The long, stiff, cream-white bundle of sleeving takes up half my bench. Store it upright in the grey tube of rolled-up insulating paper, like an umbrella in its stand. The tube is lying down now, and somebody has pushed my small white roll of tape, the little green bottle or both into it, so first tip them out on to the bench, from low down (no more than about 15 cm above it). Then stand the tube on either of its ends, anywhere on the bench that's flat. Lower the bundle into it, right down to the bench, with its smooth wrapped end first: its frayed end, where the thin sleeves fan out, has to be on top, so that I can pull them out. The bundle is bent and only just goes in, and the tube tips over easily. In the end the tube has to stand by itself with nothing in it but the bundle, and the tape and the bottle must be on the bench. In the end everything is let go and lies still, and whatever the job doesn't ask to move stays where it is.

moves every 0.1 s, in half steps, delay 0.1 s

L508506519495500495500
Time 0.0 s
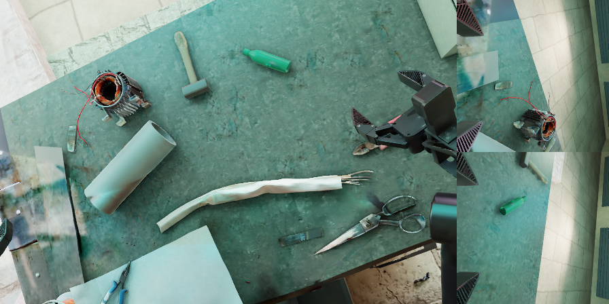C577 R529704299450559563580502561103e553676176 L318703238510557581599498489104e380696152

L517514538491498491500
L548522567483506494500e450488502
L572528582475512497500e434482504
L603536575471524509500
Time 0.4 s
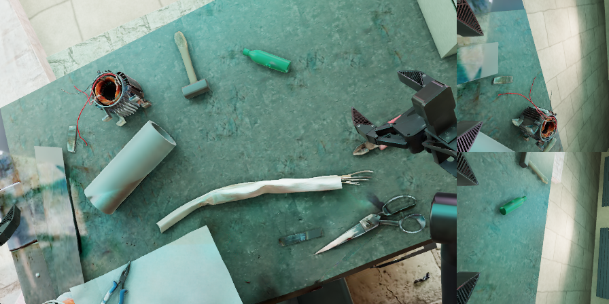C577 R529704299450559563580502561103e553676176 L326708249515566573599490489104e375694154

L617536569472530517500
L632540557475534523500
L632538547477538529500
L637544534480540533500e457482531
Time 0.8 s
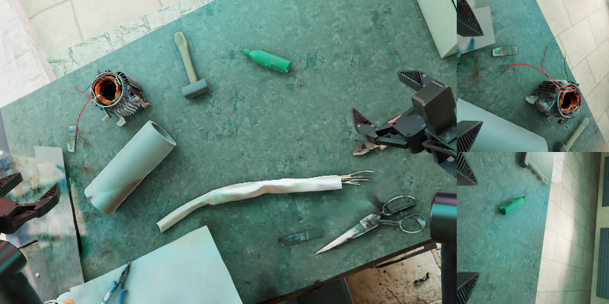C577 R529704299450559563580502561103e553676176 L350717260516581556595502469104e366691158

L632546529480540535500
L629550519482540534500
L623552516484540536500
L606552508486534532500e527508555
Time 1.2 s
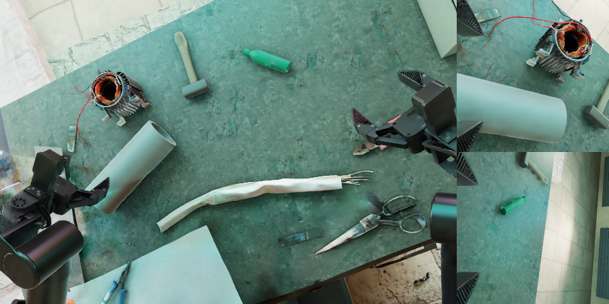C577 R529704299450559563580502561103e553676176 L375727264507591541581519445104e362689167

L589548508489528525500e547518543
L569540504492518515500
L546526501495512511500
L520510502499506506500
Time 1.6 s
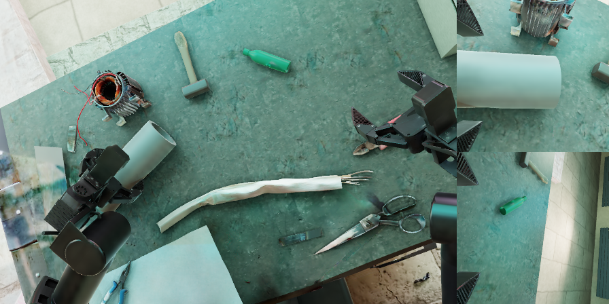C577 R529704299450559563580502561103e553676176 L388735265499593535569526433104e367691173

L510504501e520508496
Le515508494
L502504498
hold
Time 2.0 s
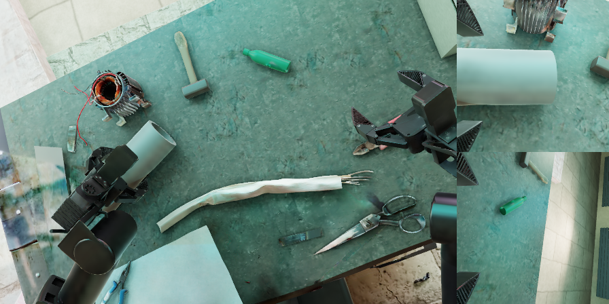C577 R529704299450559563580502561103e553676176 L389735265499594535568526432104e369692173

hold
hold
hold
L495516507496498502500
L487534512491498507500
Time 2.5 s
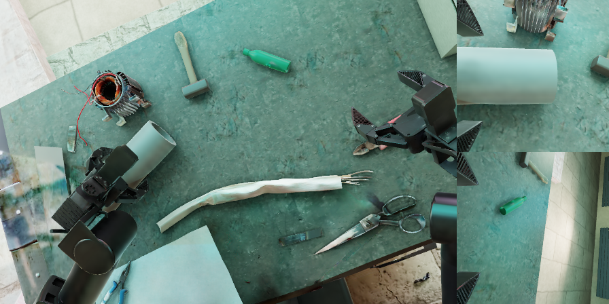C577 R529704299450559563580502561103e553676176 L388736265498594534569526432104e370692174

L490548517493500505500
L496554521e540514495
L498552514e541516489
L503552506
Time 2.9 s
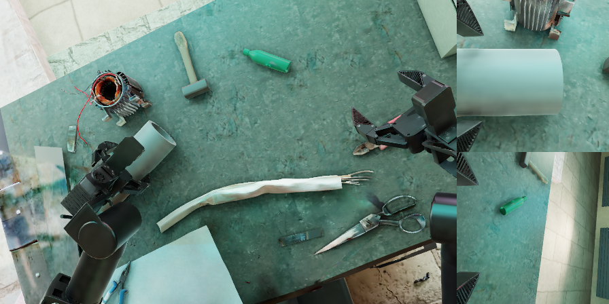C577 R529704299450559563580502561103e553676176 L386746269496595532568526431104e374693175

L501544508
L499540510498498500500
L499534508
L501528506
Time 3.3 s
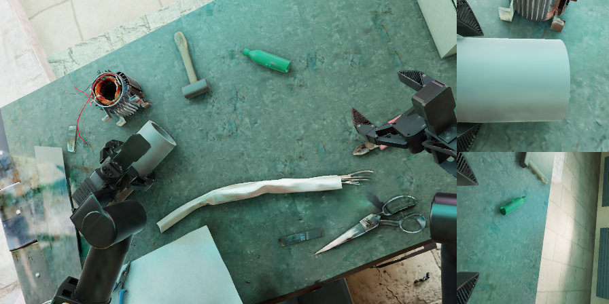C577 R529704299450559563580502561103e553676176 L386754271496595531568526431104e378695174

L500516504500500500460
L502508500500500500460
L502502500500500500460e487496506
L502504498500500500460e487496506
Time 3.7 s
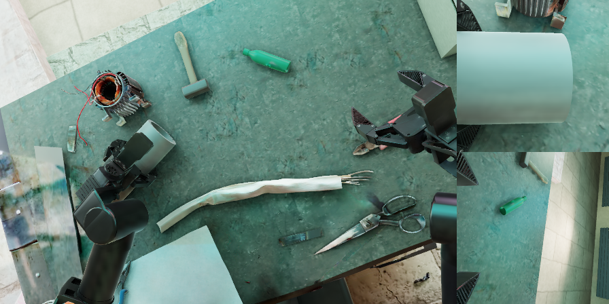C577 R529704299450559563580502561103e553676176 L386756272495595532569526432095e379695174

L500502498498502500460
L502502498498502500460
hold
hold
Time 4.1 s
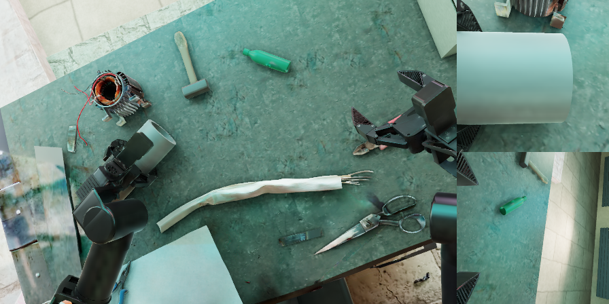C577 R529704299450559563580502561103e553676176 L386756272495595531568526431095e378694175

hold
hold
hold
hold
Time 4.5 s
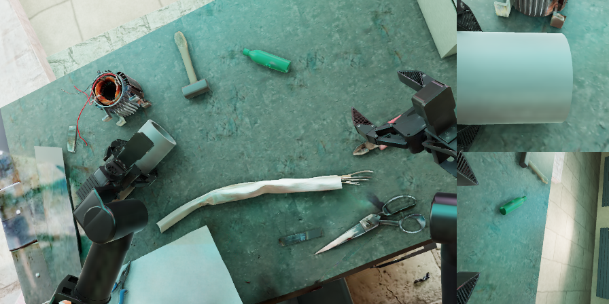C577 R529704299450559563580502561103e553676176 L386756272495595531568526431095e377694174

L502480500504500496490
L506460501507500493490
L528438499518500484490
L548428498529500474490
L568424482534500466490
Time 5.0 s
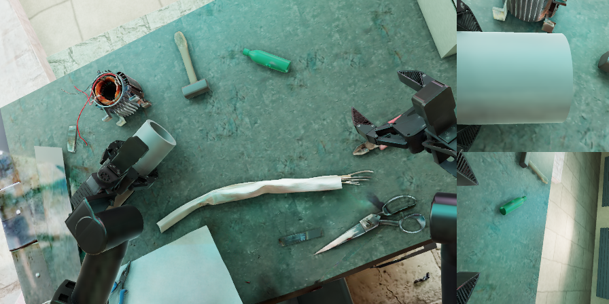C577 R529704299450559563580502561103e553676176 L393747271507591541570525433095e378695167

L573424471538500461490
L557426467538500459490
L530432464536498460490e525482370
L497444470532496466490e509476390
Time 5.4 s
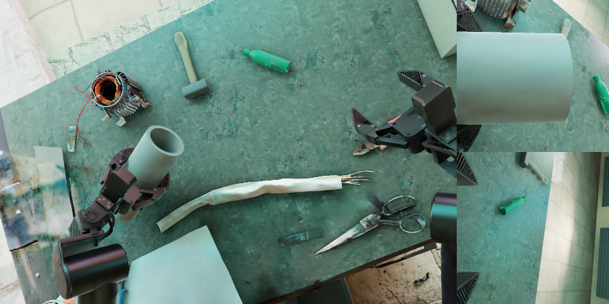C577 R529704299450559563580502561103e553676176 L407732267532571563576521438095e384695146

L477452476529498472490
L477462491524496477490
L488466503520496480490
L519462524520498480490e497498494
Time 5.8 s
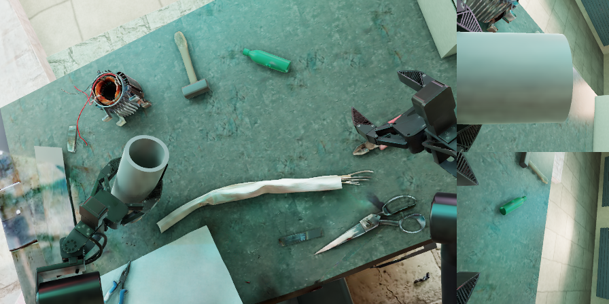C577 R529704299450559563580502561103e553676176 L406724264544552573579516441095e386692133

L533454540520498482490e489504513
L551452544518508484490
L560450547518514484490
L556450548518520482490e472514556
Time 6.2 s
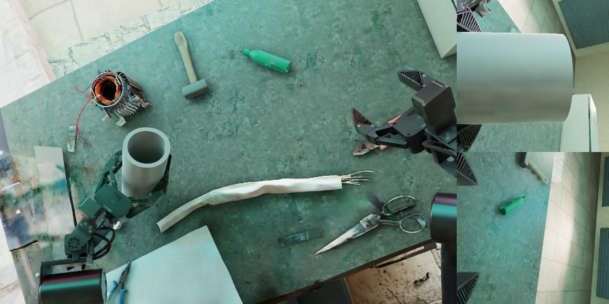C577 R529704299450559563580502561103e553676176 L415717271553537576579512440095e384693137

L550450547520526478490e459512561
L518454532523528473490
L496456521524528467490
L470468518524526465490
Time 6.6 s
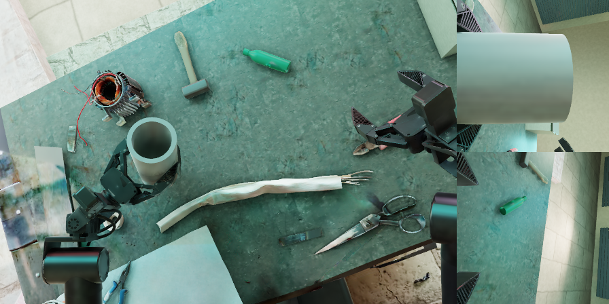C577 R529704299450559563580502561103e553676176 L423708276574513566566505425095e380695148

L460474519522524461490e473504582
L460482523516520466490e473500582
L468492520511518477490
L480494518508512485490
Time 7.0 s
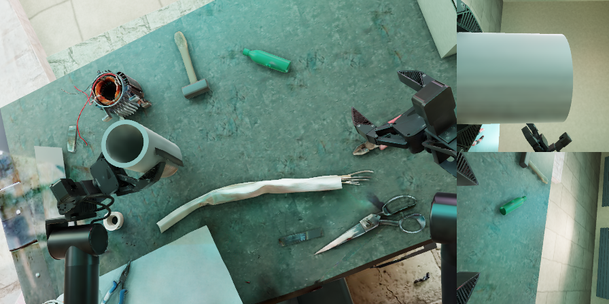C577 R529704299450559563580502561103e553676176 L417706277584487552553499415095e377695161

L488494518507506491490
L495492513505502495490
L499490508e489496509
L500490504e488496501
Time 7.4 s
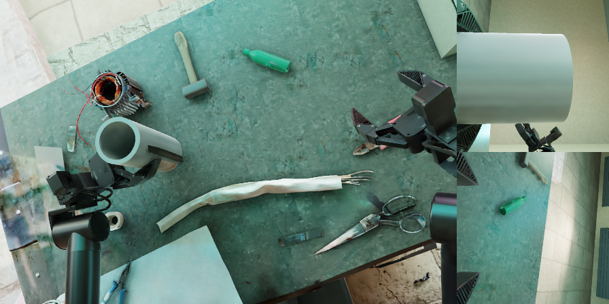C577 R529704299450559563580502561103e553676176 L416706279585481550551498414095e376695168

L498494502
L496492504
L498490504
L498492502
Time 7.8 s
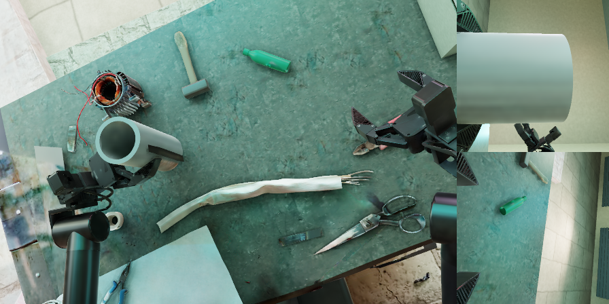C577 R529704299450559563580502561103e553676176 L416706279585482550550499414095e375695168

L498494502
L498496502
hold
hold
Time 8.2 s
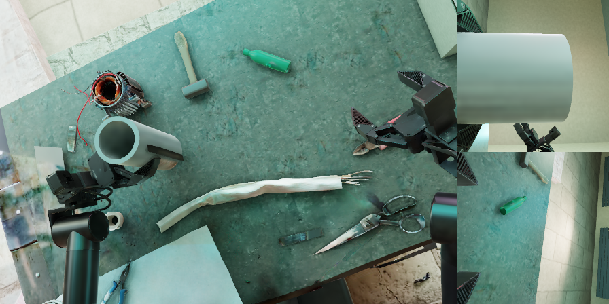C577 R529704299450559563580502561103e553676176 L415706279585481550550499414095e376695168

hold
L498514498
L498530496
L498544498
L500544500
L500536502e495496523
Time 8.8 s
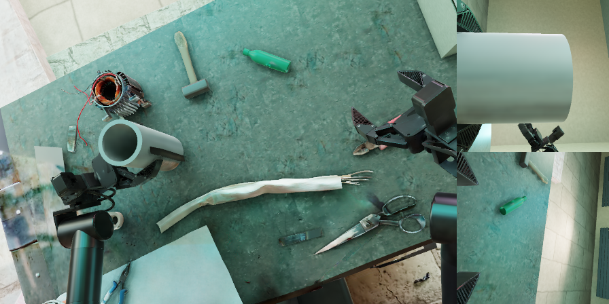C577 R529704299450559563580502561103e553676176 L415712279585481550551500414095e376695171

L500528502e490494519
L502526498
L502524498
L504520500
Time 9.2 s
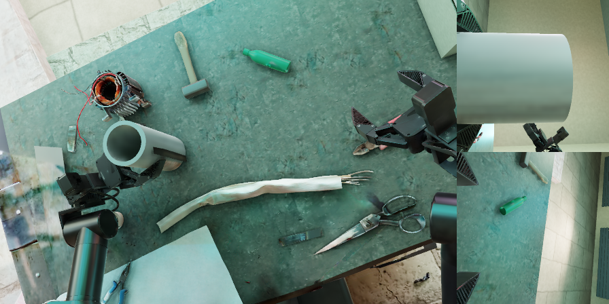C577 R529704299450559563580502561103e553676176 L414717279584481550551500414095e376694174

L504516500
L504510500e491496507
L502508500e488496503
L504508496
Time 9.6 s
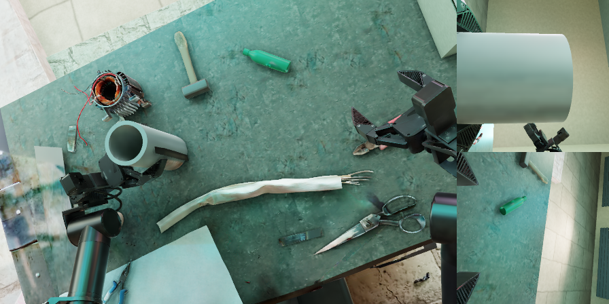C577 R529704299450559563580502561103e553676176 L415718280584480550551500414095e376694176

L502508496
L502508496
L502508496
L502506496
L502504496
L500504498
L500504498
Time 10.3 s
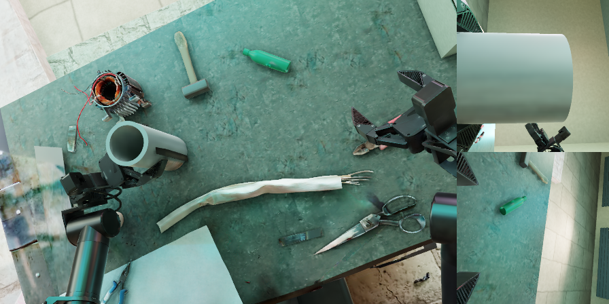C577 R529704299450559563580502561103e554675176 L415718279585481550551500414095e376694176

hold
R483516494497494494500
R466532488494490487500
R436556473489480475500
R419572459484472468500
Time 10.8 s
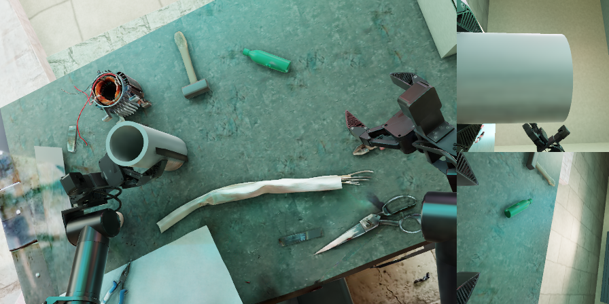C577 R523709297452566558576497565103e557673178 L415718279585481550551500414095e376694176

R405576445482464464500
R404572437480460464500
R409562428482458464500
R415552425484456466500
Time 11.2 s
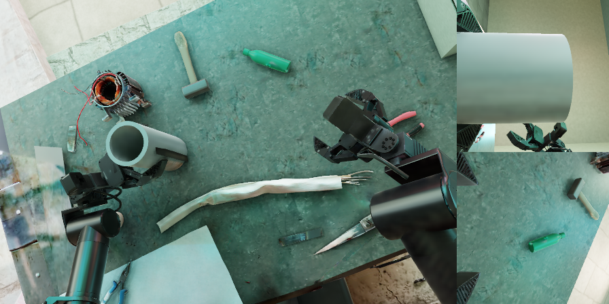C577 R506724285460584537555490583103e564666188 L415718279585481550551500414095e376694176

R422540417484454470500
R430532414484454470500
R441524412487454473500
R449516411487454477500
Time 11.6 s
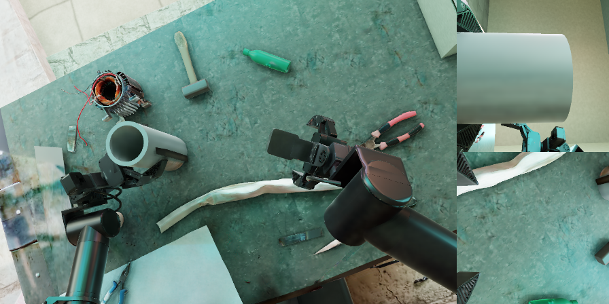C577 R492731267470594515524492597103e569658205 L415718279585481550551500414095e376694176

R468516415490460483500
R477512422492464487500
R489512439495474491500
R495510456497482494500
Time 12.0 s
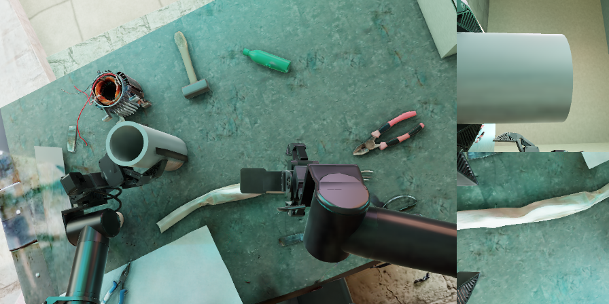C577 R487735251478598503499497600103e569653216 L415718279585481550551500414095e376694176

R500504480498492498500
R499500492
hold
hold
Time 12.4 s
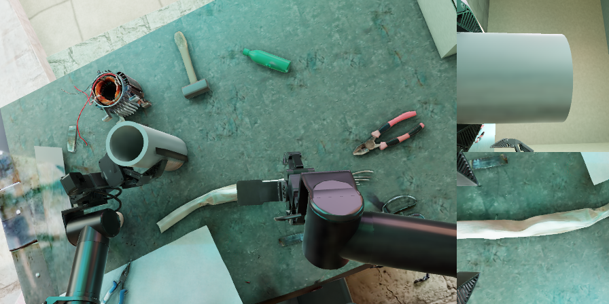C577 R487735249479598502496497600103e568652217 L415718279585481550551500414095e376694176

hold
R494516499500500500491
R486530500500500500491
R478552501498500500485
R476566503500500500489
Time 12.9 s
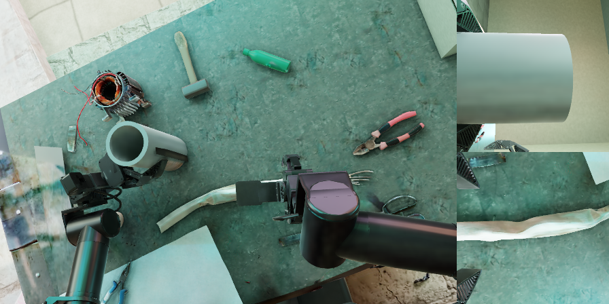C577 R485741249479598501496498600093e567656217 L415718279585481550551500414095e376694176

R480564502500500500485
R484554500498500500489
R488542503500500500484
R490536503502500500489
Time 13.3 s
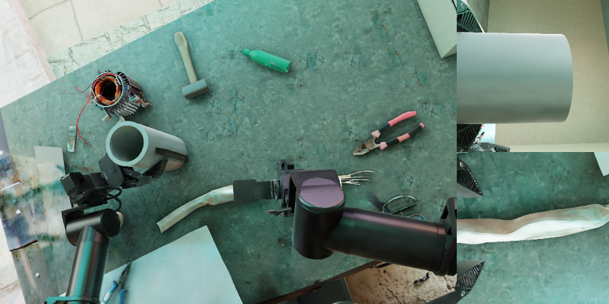C577 R482752249479598501496499600077e563662217 L415718279585481550551500414095e376694176

R492528501500500500484
R494524501500500500489
R496514504502500500460
R498506502500500500460
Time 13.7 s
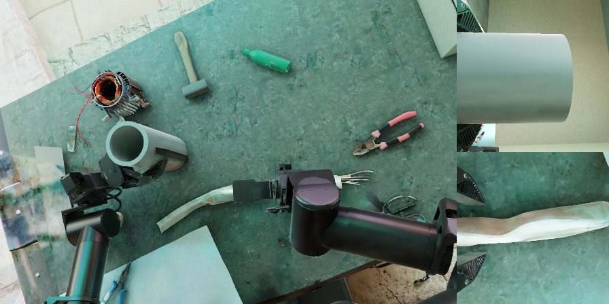C577 R481757249479598501496499600055e561665217 L415718279585481550551500414095e376694176

R498502502500500500460
R498500504502500500463
R498498504502500500467
R498498504502500500467
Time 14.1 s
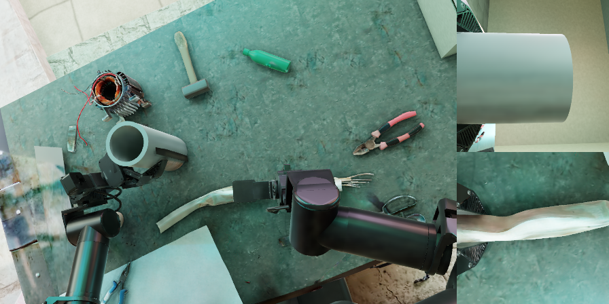C577 R481757249479598500496499600033e561665217 L415718279585481550551500414095e376694176

R500498502502500500467
R498500504
R498500502
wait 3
R499482506502498500490
R499462510502496500490
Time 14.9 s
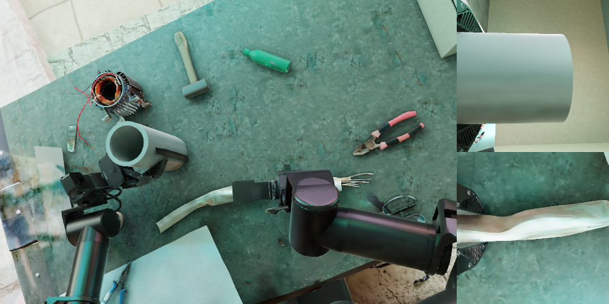C577 R481756249480598501495498600033e561664218 L415718279585481550551500414095e376694176

R495434523506488501490
R490414533510482501490
R485390546514474500490
R482374550516468500490
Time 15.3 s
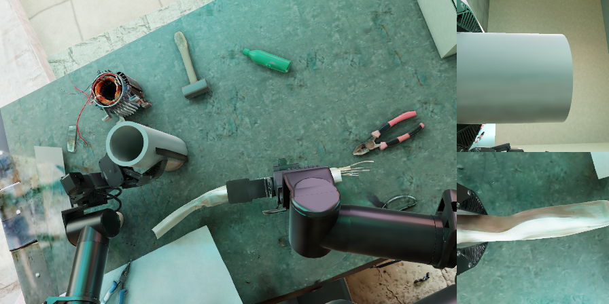C577 R480740253480598502483494598033e563657223 L415718279585481550551500414095e376694176

R477364559522464499490
R475364559524464499490
R472364558524462499490
R472362558526460499490
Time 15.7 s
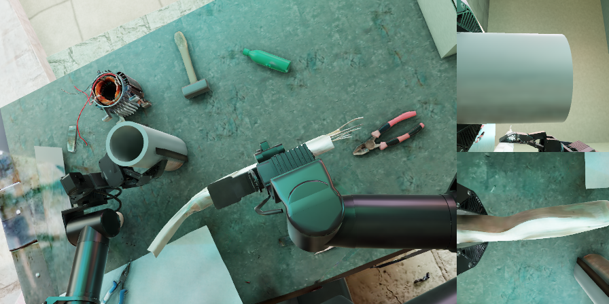C577 R475714263479597510458482589033e564646230 L415718279585481550551500414095e376694176

R469360558530460499490
R467360560532460498490
R464360557532458500490
R464360555532458500490
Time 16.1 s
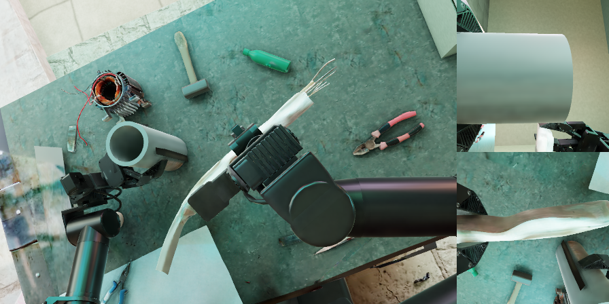C577 R469688273475594521434467567033e564639236 L415718279585481550551500414095e376694176

R462360553534458500490
R456360551536458500490
R451360548536460500490
R449362542536460502490
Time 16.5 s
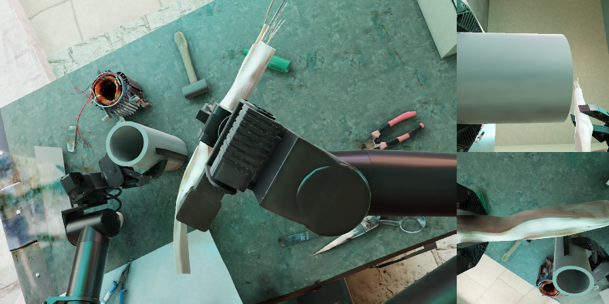C577 R461662282468588534417457535033e559635242 L415718279585481550551500414095e376694176

R444364537539460504490e461468547
R444366535540460501490e461458545
R439368529540462501490
R435370526541462503490
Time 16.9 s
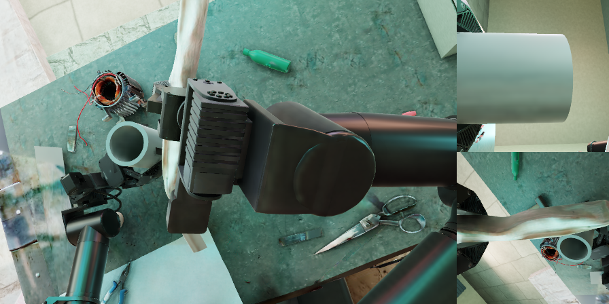C577 R449636288456577546412452497033e550630252 L415718279585481550551500414095e376694176

R428374519543464505490
R421376513543466505490
R410384502545468507490e442448535
R403388495545470509490e443448529
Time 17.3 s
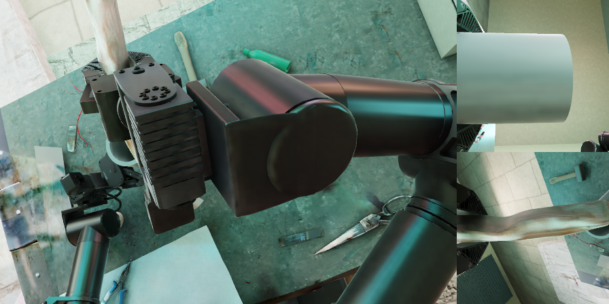C577 R433613292441560554419455461033e538624260 L415718279585481550551500414095e376694176

R399408482546476511490
R394424472544480513490
R403460459538484512490
R412486454532488512490
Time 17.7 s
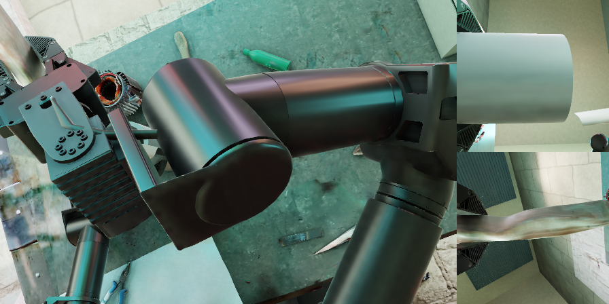C577 R413597288429536561430465438033e527619265 L415718279585481550551500414095e376694176

R439512463517492508490
R465530476506496503490
R487518491
R495510495
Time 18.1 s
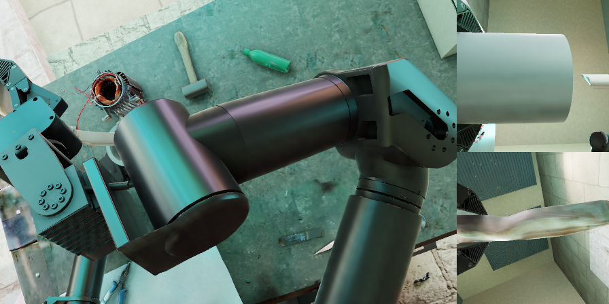C577 R404599283426527561433468433033e521622267 L415718279585481550551500414095e376694176

hold
hold
R500518500
R498538500
R496558500
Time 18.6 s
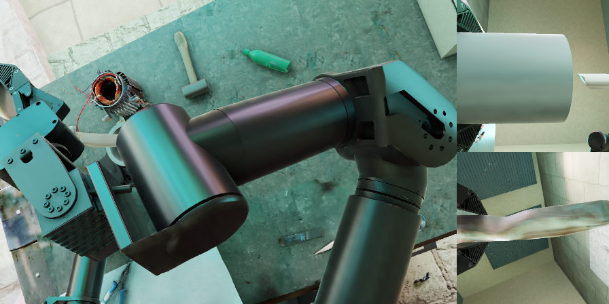C577 R404602283426527561433468433033e522625266 L415718279585481550551500414095e376694176

R496564498
R500576500
R502584500
R504602502
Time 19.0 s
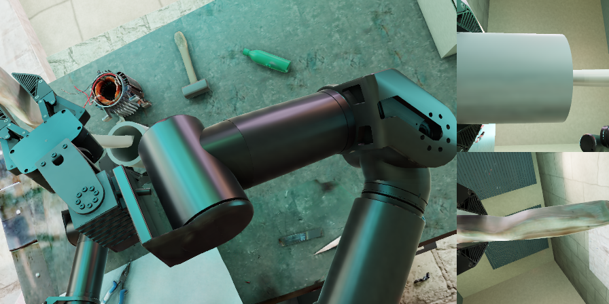C577 R404615283426526562433468433033e525634264 L415718279585481550551500414095e376694176

R506612499
R506620497
R505620495e526576463
R502622500e520572461
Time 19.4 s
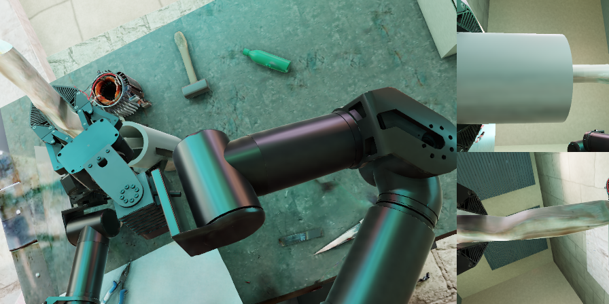C577 R404636284426525562433468433033e530646259 L415718279585481550551500414095e376694176

R498624502493500495490
R495616507491500493490
R493606511491500495490
R495586511494502497490
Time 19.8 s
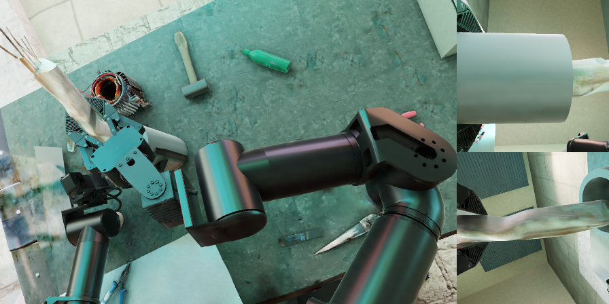C577 R403657285426529561433468433033e533656253 L415718279585481550551500414095e376694176

R497574508496502496490
R496554504
R498546502
R500534500
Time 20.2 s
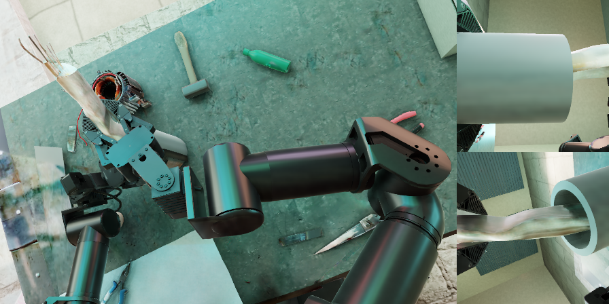C577 R402668286427531561432468434033e534660250 L415718279585481550551500414095e376694176

R500530500498500498490
R500516500
R502506502e499510492
Re499510494
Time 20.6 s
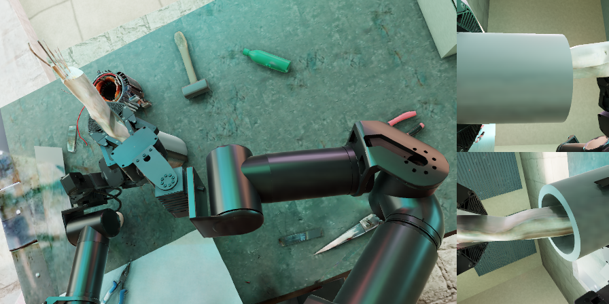C577 R402671286427531560432468434033e534662249 L415718279585481550551500414095e376694176

hold
hold
hold
R500502498500500500540
R502502498500500500540
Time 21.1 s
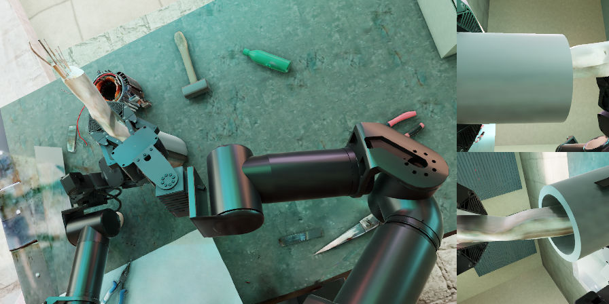C577 R402671287427531561432468434036e534663249 L415718279585481550551500414095e376694176

R505500495500500500540
R507498493500500500540
R520492486500500500535 L500500500500500500514
R531486476500500500524 L500500500500500500509e486496502
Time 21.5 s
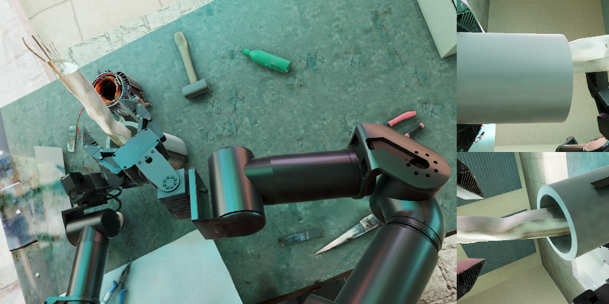C577 R404671285427532560432468434090e537662247 L415718279585481550551500414095e375693176

R548478462500500500512 L500500500500500500508e484494502
R559474453
R550478462 L477488493
R537484472 L453484479
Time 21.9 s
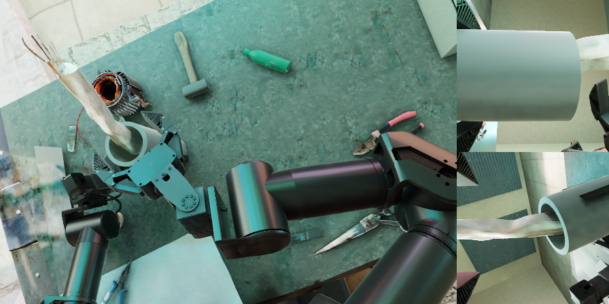C577 R413667277426532560432468434103e544659245 L414719278585481549550499413103e372693175

R519492488 L434488465
R508496497 L429490458
L427492458
L427492460
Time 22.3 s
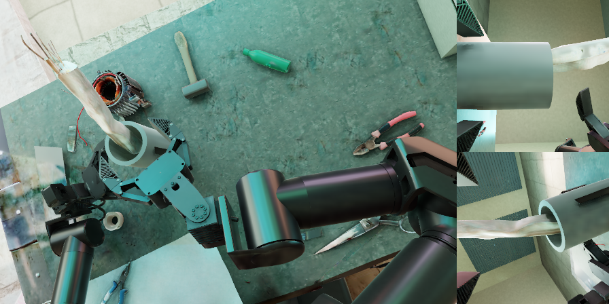C577 R416666275427532560432468434103e547657243 L401717270585481549550500413103e367692169

L444492470
L461494480
L483494492
L494496499
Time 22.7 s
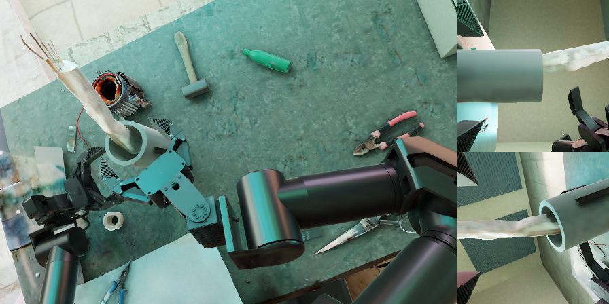C577 R416666275427532560432468434103e548657243 L393716266585482550550500414103e363690166

L500496502
L498496502
L498496502
L498496502
hold
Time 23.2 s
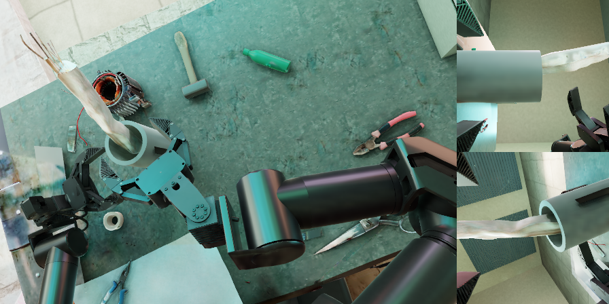C577 R416666275427532560432468434103e548657243 L392716266585481550551499414103e363690165

hold
hold
hold
hold
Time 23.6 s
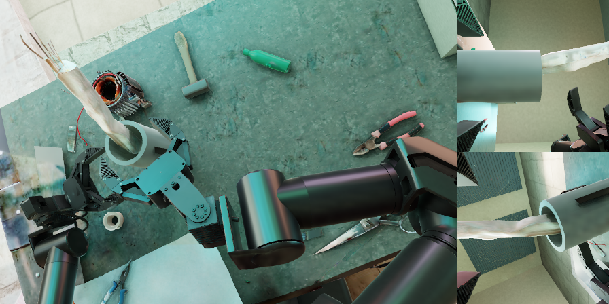C577 R416666275427532560432468434103e548657243 L392715266585481550551499414103e362690165

hold
hold
hold
hold
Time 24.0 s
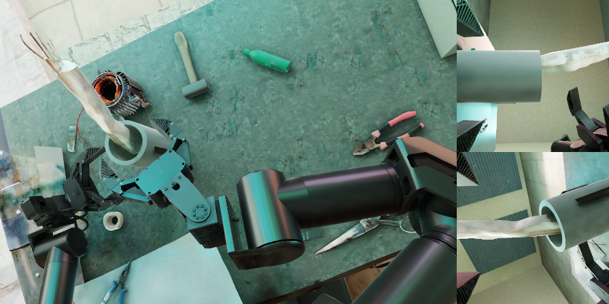C577 R416666275427532560432468434103e548657243 L392715266585481550551499414103e362690165

hold
hold
hold
hold
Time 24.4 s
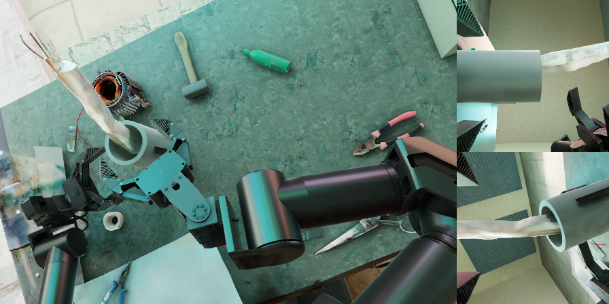C577 R416666275427532560432468434103e548657243 L392715266585481550551499414103e362690165

hold
hold
hold
hold
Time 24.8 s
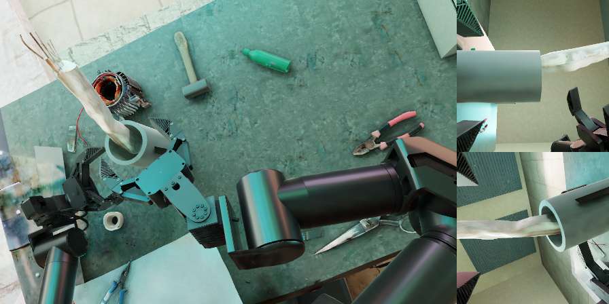C577 R416666275427532560432468434103e548657243 L392715266585481550551499414103e362690165

done
